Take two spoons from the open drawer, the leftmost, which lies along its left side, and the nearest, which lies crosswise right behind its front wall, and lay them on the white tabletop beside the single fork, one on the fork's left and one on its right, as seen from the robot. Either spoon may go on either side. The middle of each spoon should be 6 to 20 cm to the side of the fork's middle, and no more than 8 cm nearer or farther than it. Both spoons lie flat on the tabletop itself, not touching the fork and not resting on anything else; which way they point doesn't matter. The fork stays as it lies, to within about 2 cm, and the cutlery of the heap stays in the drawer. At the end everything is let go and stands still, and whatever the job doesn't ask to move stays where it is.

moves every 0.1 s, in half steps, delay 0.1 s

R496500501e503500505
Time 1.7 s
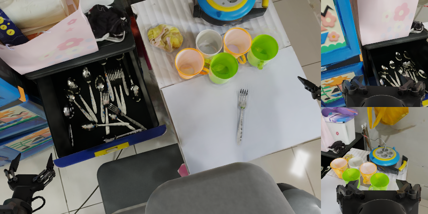C578 R596737328449557564578500562090e631705189 L411775276500559581600500500089e447732136

R486502510500496500500e512498516
R468502519498490502500e523496534
R451504528498484502500e536492555
R435506536498480500500e543490570
R419510539496476499500e547488587
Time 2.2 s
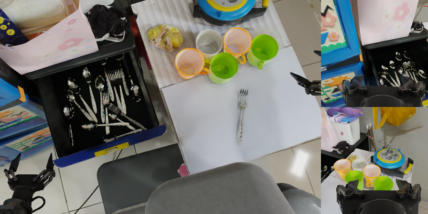C578 R588738333443558559572501569090e637703198 L411775276500559581600500500089e447732136

R402512541496472499500e550484605
R388514538494468499500e547480621
R375518534494466497500e542474637
R366524529493464495500e534470650
R357528517491462494500e522466660
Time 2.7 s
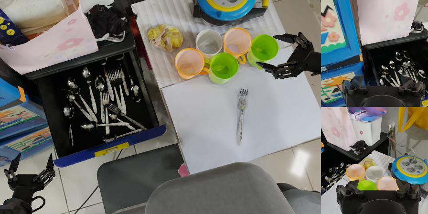C578 R561742341432561540553503585090e646698226 L411775276500559581600500500089e447732136

R353532508491460492500e507464667
R352538498492460489500e490460671
R352542486492460487500e474458670
R357548472490460484500e458456667
R362554461491460482500e441458661
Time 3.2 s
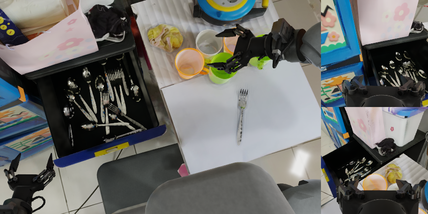C578 R527752341429569512524507597090e643689264 L411775276500559581600500500089e447732136

R374554455493462481500e429454650
R384552451495464481500e416452638
R395556446497466481500e409456623
R410556445499468482500e405460610
R422552443499470482500e404462594
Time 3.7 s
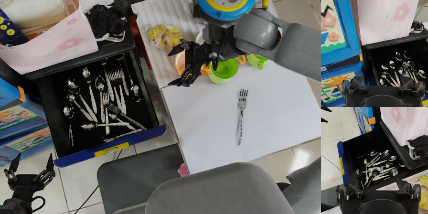C578 R500765329441580490497509599090e625679296 L411775276500559581600500500089e447732136

R434548447499474482500e404466579
R445544452501476484500e410472566
R458540459502480486500e423476550
R469532467502484488500e435482538
R478522476502488490500e451486526
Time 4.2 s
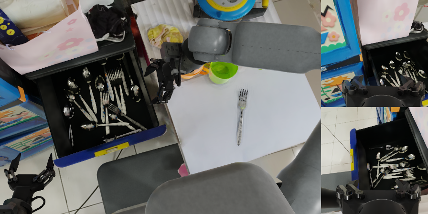C578 R488775318454587481480510597090e607673311 L411775276500559581600500500089e447732136

R488514488501494494500e469492515
R495508495e487496506
R500502498
hold
hold
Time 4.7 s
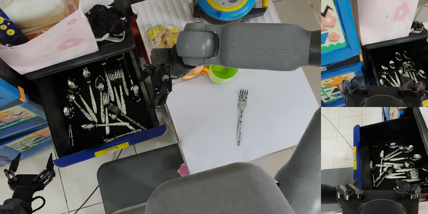C578 R486777317456588480477511597090e600673315 L411775276500559581600500500089e447732136

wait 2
R497510506e493506505
R489534516501498496500e475522516
R477570531503494492500e450546532
R460602532502492490500e426574541
R447632524498492489500e408602542
R436658506496492489500e395626533
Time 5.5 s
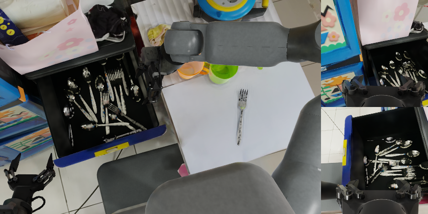C578 R480795325463591481474510596090e588686319 L411775276500559581600500500089e447732136

R430674482494492489500e390644518
R427678453492492489500e389656498
R430674432489494490500e396656477
R437660413487496492500e409644461
R452638407487498494500e425624451
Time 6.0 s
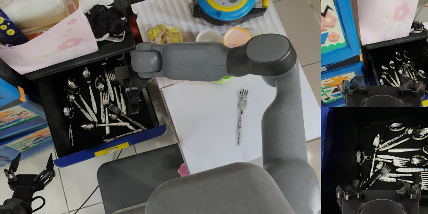C578 R466837317473593475470516594090e566717320 L411775276500559581600500500089e447732136

R465604415489500494500e445594454
R477562442492500497500e465558468
R486524473e482524485
R493504495
hold
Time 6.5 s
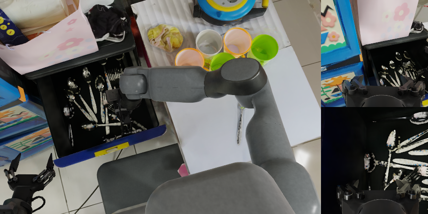C578 R461851306476592470470522593090e556732313 L411775276500559581600500500089e447732136

hold
hold
hold
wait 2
R501502496498500500484
R503506492498500500484
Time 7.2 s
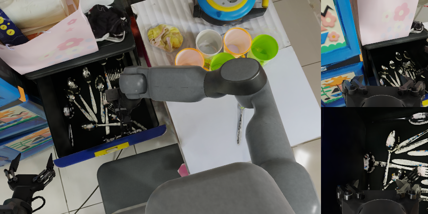C578 R461851306475592470470523593086e556732313 L411775276500559581600500500089e447732136

R503508492498502500489
R503506492
R503506492498500500485e491490505
R503508492496500499485e489486506
R507510497498500498490
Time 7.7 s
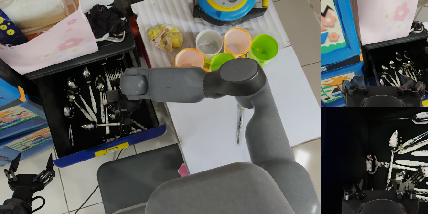C578 R461852303475591467471525592062e556732313 L411775276500559581600500500089e447732136

R505506497
R503506492498500500485
R506508491498500500485
R506510489498500500489
R506508491e491490505
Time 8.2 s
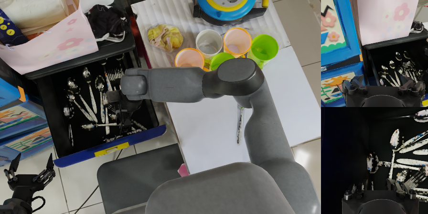C578 R461853302475591467471526592046e554732313 L411775276500559581600500500089e447732136

R506510491496502497484e489488506
R507508497498500498485
R503508494498500500489
R505508493
R506510491498500500493
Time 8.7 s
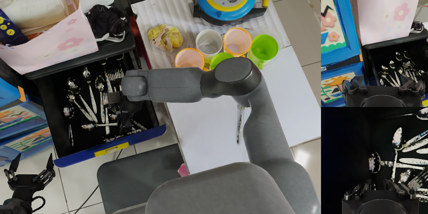C578 R462855301475590465472528592030e553731313 L411775276500559581600500500089e447732136

R505510493498500500494
R505512493e489496502
R505510493e489494502
R505510497
R502510498
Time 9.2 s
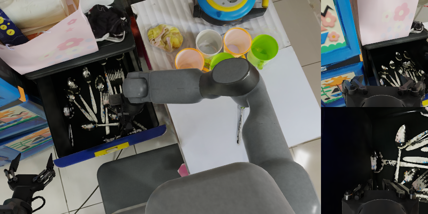C578 R462857299475590464471529591025e552731313 L411775276500559581600500500089e447732136

R502512498
R505512497
R505510497
R505512497
R505512497
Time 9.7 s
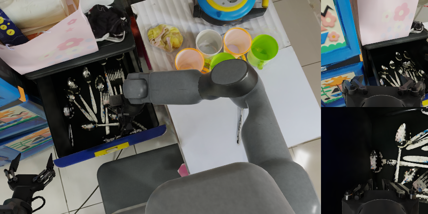C578 R462859299475590464472529591025e551732313 L411775276500559581600500500089e447732136

R505512495
R505512497
R505510497
R504506499
R500500500
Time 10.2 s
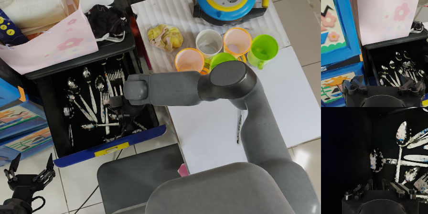C578 R462860298475590464471529591024e551733312 L411775276500559581600500500089e447732136

hold
hold
hold
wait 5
R500500500500500500476
R500500500500500500476
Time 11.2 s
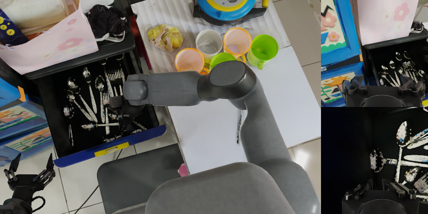C578 R462860298475590464471529591015e551733312 L411775276500559581600500500089e447732136

R500500500500500502486
R500500500500500502493
R500500500500500500493
R500500500500500500493
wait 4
R488492496499502504493
R477484492499502506493
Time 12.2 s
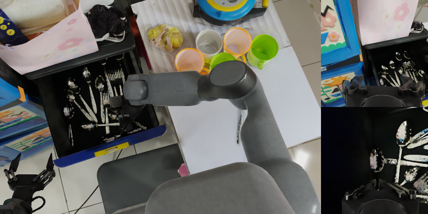C578 R462860298474590464471528592007e552732312 L411775276500559581600500500089e447732136

R473470493501502508493
R472462497502502511493
R487428518508506511493
R502400537512508512493
R509382546514506512493
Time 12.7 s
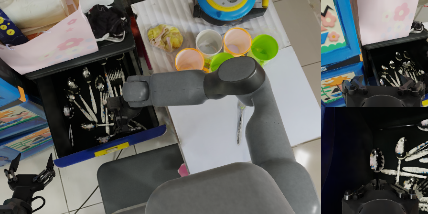C578 R457847299466589470472521594007e559727315 L411775276500559581600500500089e447732136

R511382544514506512493e567418533
R511380530507502509493e552410531
R520380524501498506493
R519380521501498506493
R520380515501500506493e544408513
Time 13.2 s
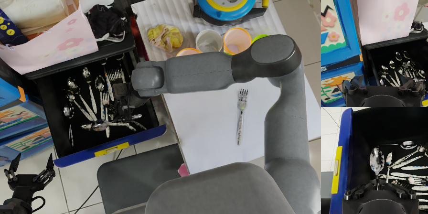C578 R461818306459588474472515595007e574709321 L411775276500559581600500500089e447732136

R531382507499500508493e553400509
R547390508501500508493
R569404497499504508493
R583414487495506507493e606428469
R594424483494508509493e611428455
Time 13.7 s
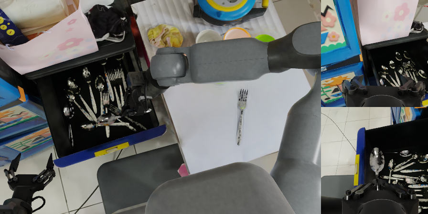C578 R473793303452583472472516595007e593691318 L411775276500559581600500500089e447732136

R600430486497510508493
R601434480495510507493
R599434480494508509493
R599434480496510510493e618472396
R596432481496512510493e615482381
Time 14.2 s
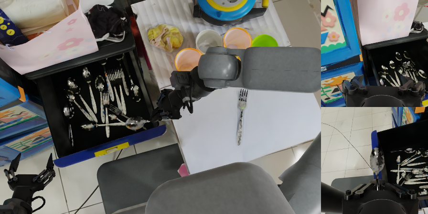C578 R497777297445579472477518596007e621683299 L411775276500559581600500500089e447732136

R594430481496510510493
R594430483496510510493
R594432483496512510493
R592430485496512512493
R551456496498510510493
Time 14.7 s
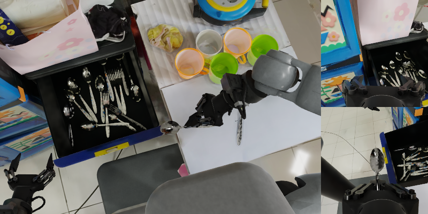C578 R522761289440574470480522595007e642687270 L411775276500559581600500500089e447732136

R513480510501508506493
R500496502
hold
hold
R508504513504502501493e501502494
R533524546508504499493e503508482
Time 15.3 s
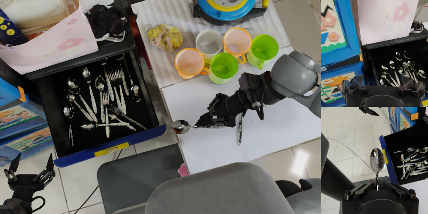C578 R524759291437573473483520596007e646693257 L411775276500559581600500500089e447732136

R578554582515508494493e507512467
R627584604518510489493e508512451
R679606596517510481493e510508439
R725622573513508470493e509502431
R750620535508506465493e507496430
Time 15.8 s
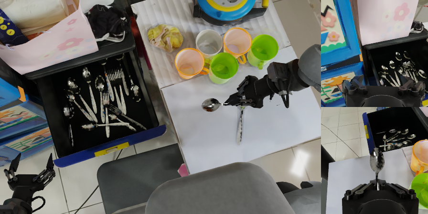C578 R559780313447584488487506599007e648694248 L411775276500559581600500500089e447732136

R746602498502504464493e504490436
R711576474495502467493e503488446
R638542474495502479493e501492468
R557516489497502491493e500496486
R515502496
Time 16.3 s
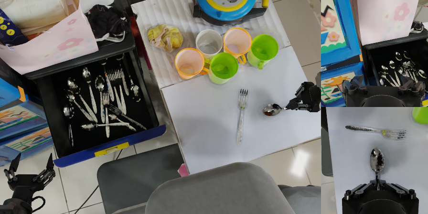C578 R601796310467594488489509599007e648693237 L411775276500559581600500500089e447732136

hold
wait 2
R502504500
R502508500
R500512500
R498510500
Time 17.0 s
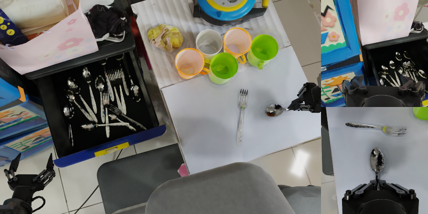C578 R601797311467594488490509599007e648692237 L411775276500559581600500500089e447732136

R498510498
R500510498
R500510498e501484508
R500510500e500482510
R500500500
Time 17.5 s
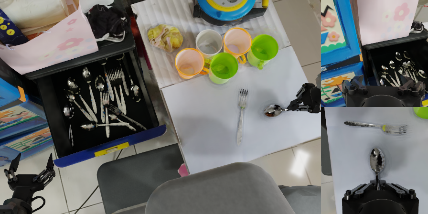C578 R601799311467594488490509599007e648691238 L411775276500559581600500500089e447732136

hold
hold
hold
R500500500500500500519
R500500500500500500519
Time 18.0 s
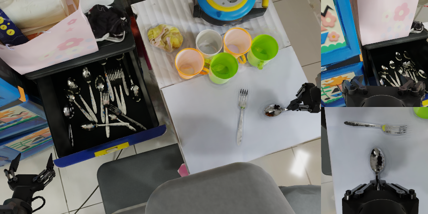C578 R601799311467594488490509599009e648691238 L411775276500559581600500500089e447732136

R510454504500500500532
R519410507500500500521
R523388520504502501528
R523386520504502501519e500486478
R512430516504502501511e500482490
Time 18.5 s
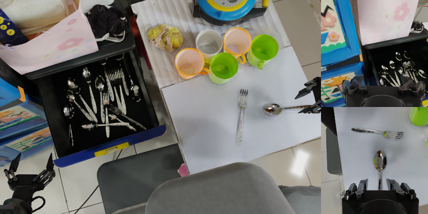C578 R605779312467593487489510599055e648691234 L411775276500559581600500500089e447732136

R507478505
R503502496
hold
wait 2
L509518522489496504490
L517538543480494509490
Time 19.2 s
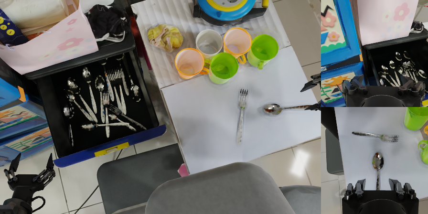C578 R606776313467594488490509599057e648689234 L410778276497563578600501503087e439730139

L531530556482498509493
L535540544478498509488e262404566
L535550544474498510489e274422619
L532548542476498510493e320454643
L525546545476498510488e364484662
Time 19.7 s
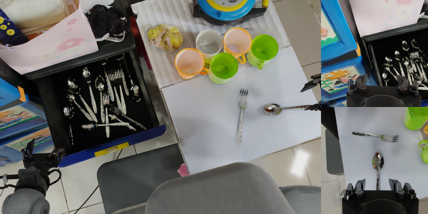C578 R605776313467594488490509599057e648689234 L416787289487574566599510507070e400721158

L526546549476496510489
L518536552480496511492
L520542552478496511488e457528661
L516546553475494514490e470526669
L512542549478494513493e488526646
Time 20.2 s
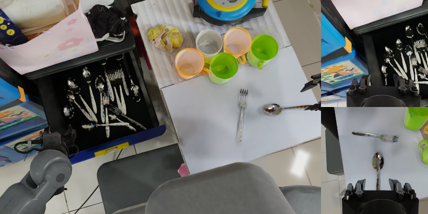C578 R605776313467594488490509599057e648689234 L421798300478585548598520510052e382725194

L511548546478496513488e504526634
L505558543476494512489
L503548533482494509493
L496550526489496508493
L495564517487496506494e515510555
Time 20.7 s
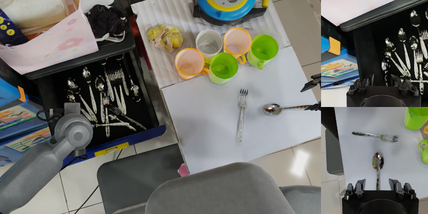C578 R605776313467594488490509599057e648689234 L423810309469589532595529511039e384732222

L495574517487496506500e519510558
L486572512489496506494
L483574503489496506495
L482574499489496506500
L485578495489496504495e516504539
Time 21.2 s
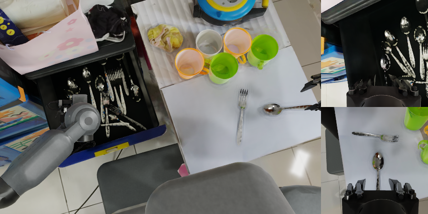C578 R605776313467594488490509599057e648689234 L421828311464591522593535510031e389736232

L481578493489496504495e513498543
L476566498491498507500
L486542500493498505500
L490536498493498503495
L492538497493498503495e508488536
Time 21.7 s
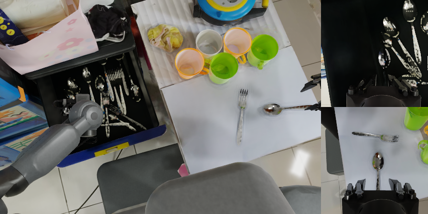C578 R605776313467594488490509599057e648689234 L418842311461591515592538510026e393737239

L491538494495498503500e505482541
L488524502497500504500
L492520501
L496518501496500501500
L498516500e504480535
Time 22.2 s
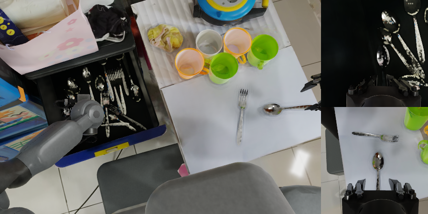C578 R605776313467594488490509599057e648689234 L416849310459591512591540509023e394735245

L498514498e502472539
L491508503
L494510501498498502500
L498512502e508490526
L500508502e505488521
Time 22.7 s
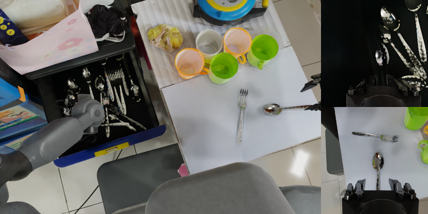C578 R605776313467594488490509599057e648689234 L416853310459591509591540510023e395733250

L495500503
hold
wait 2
L500504498500502502500
L501508496
L501512494499500504500
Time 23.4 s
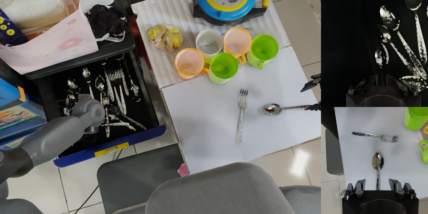C578 R605776313467594488490509599057e648689234 L416853310458590510591541509023e396731253

L499510494e507488521
L501510496e506482525
L491506503
L494510499
L496512497
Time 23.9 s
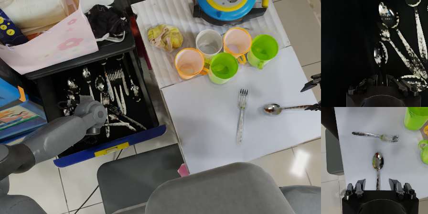C578 R605776313467594488490509599057e648689234 L415855309457590509590542509023e397730256

L496512497
L494512497e506492515
L494514497e507490519
L493510503
L494508501
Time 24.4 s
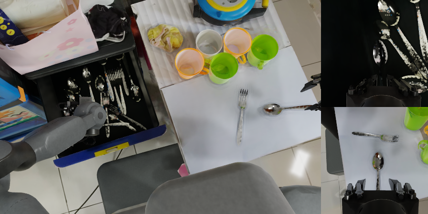C578 R605776313467594488490509599057e648689234 L414858309457590509590542509023e398729258

L496506499
L498508500
L496510497e506494513
L500500500
L500500500500500500500
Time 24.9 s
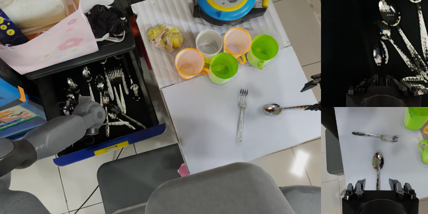C578 R605776313467594488490509599057e648689234 L413859310457590510590542510021e399729259

hold
hold
L502500500500500500491
L502500500500500500491
L502500500500500500481
L500500500500500500486
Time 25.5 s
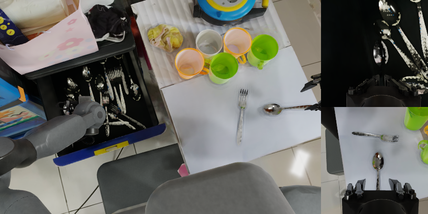C578 R605776313467594488490509599057e648689234 L414859310457590510590542510007e399728260

L500500500500500500493
L500500500500500500493
L500500500500500500493
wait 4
L508472503
L517442507
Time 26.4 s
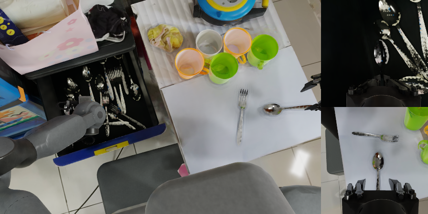C578 R605776313467594488490509599057e648689234 L414857310457590510590542510008e398726260

L528418513501500496493
L536408518501500494494
L552402519502502490494
L560396520502502486494
L560394520500500486494
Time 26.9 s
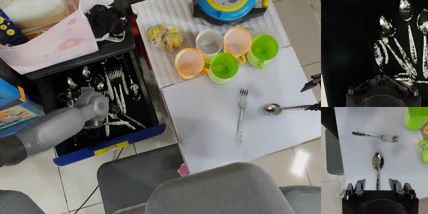C578 R605776313467594488490509599057e648689234 L424835313462592509592537510007e394717260

L557394522500500488494e487436516
L559394522502502488494e492430521
L555392521502502488494
L566400515502502486494
L571402514502500486494
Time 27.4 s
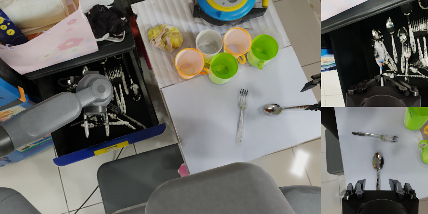C578 R605776313467594488490509599057e648689234 L439809317473596509596526510007e392703264

L583414503502500486494e514438529
L593420499502502486494e522434538
L583442491502504490494
L569462487501502492494
L567472485499500492494
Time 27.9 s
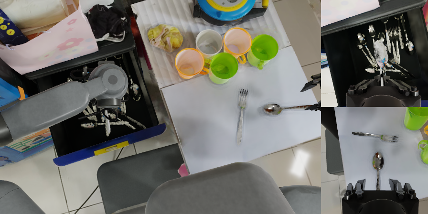C578 R605776313467594488490509599057e648689234 L459793315483598509598516511007e395692270

L548478492e521470522
L548482490501502496494e522470524
L555484485501502496494
L569484477499502492494
L549486486501500494494
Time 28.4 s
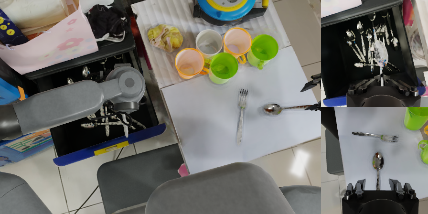C578 R605776313467594488490509599057e648689234 L474788311488599509599511511007e401689276

L549490486501500494494
L562490480499500494494
L575488476499502492494e534502526
L549490484499502494494
L549494486499502494494
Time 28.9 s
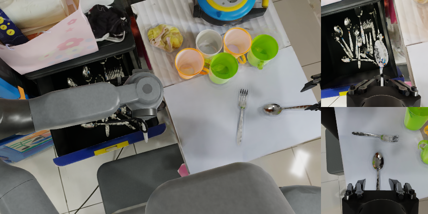C578 R605776313467594488490509599057e648689234 L487786307493599508599506510007e408690281

L561496484
L573498477501500494494
L573502477499500494494
L571506477
L562508482501500496494
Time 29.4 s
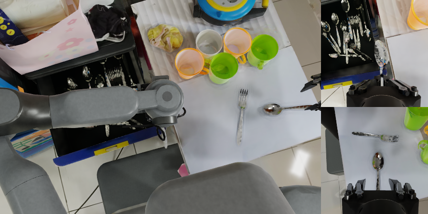C578 R605776313467594488490509599057e648689234 L504786302497600509599502511007e417695286

L560512481e540542515
L566516482501500496494e546552514
L564518478
L551518486499500496494
L540518488
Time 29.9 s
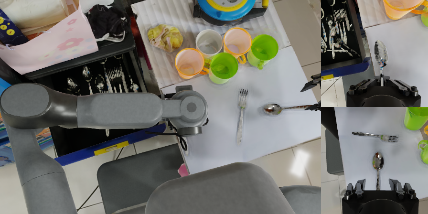C578 R605776313467594488490509599057e648689234 L519790298500600509599499510007e428703290

L534518489
L523514494e518532499
L514516498e509534495
L511518498
L509516497
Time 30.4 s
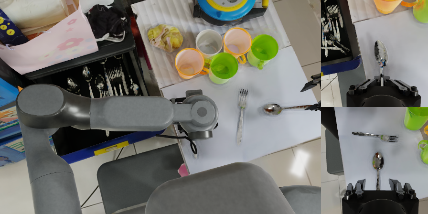C578 R605776313467594488490509599057e648689234 L524794296500600509599499511007e433709291

L504510499
L504508499
L504512501
L502514498
L500514498
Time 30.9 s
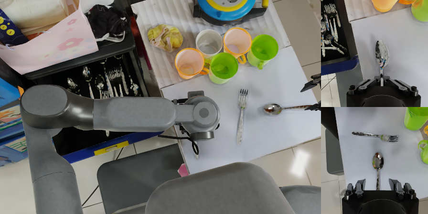C578 R605776313467594488490509599057e648689234 L525796296501600509599498511007e434710291

L502514498e501518494
L502510498e499516494
L500504498
hold
hold
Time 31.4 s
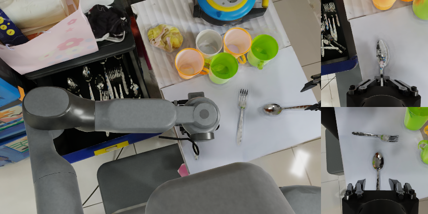C578 R605776313467594488490509599057e648689234 L525798296500600509599499511007e434712290

hold
L500500500500500500520
L500500500500500500520
L487454494500500500533
L471410489500500500521
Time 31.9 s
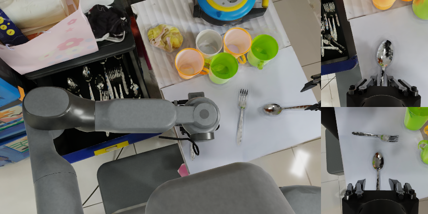C578 R605776313467594488490509599057e648689234 L524796295500600508599500511030e433710290

L469384491503500496528
L467386489502500498519
L481430495502502498512
L494474499
hold
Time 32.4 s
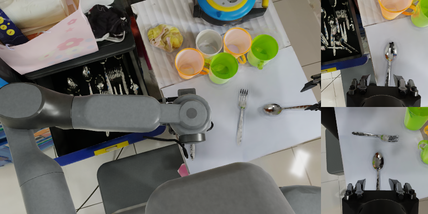C578 R605776313467594488490509599057e648689234 L518776293502599510599497510058e426699290

hold
hold
hold
hold
hold
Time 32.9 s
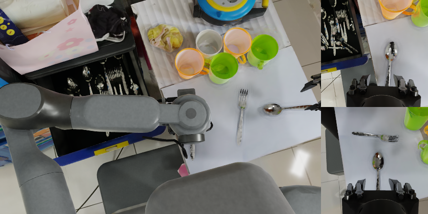C578 R605776313467594488490509599057e648689234 L518776293502599510599497510058e425699290

hold
hold
hold
hold
hold
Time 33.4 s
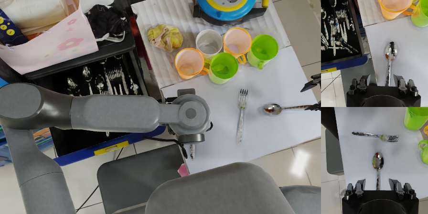C578 R605776313467594488490509599057e648689234 L518775293502599510599497510058e425699290

hold
hold
hold
hold
hold
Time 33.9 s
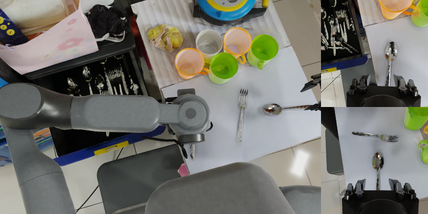C578 R605776313467594488490509599057e648689234 L518775293502599510599497510058e425699290

done
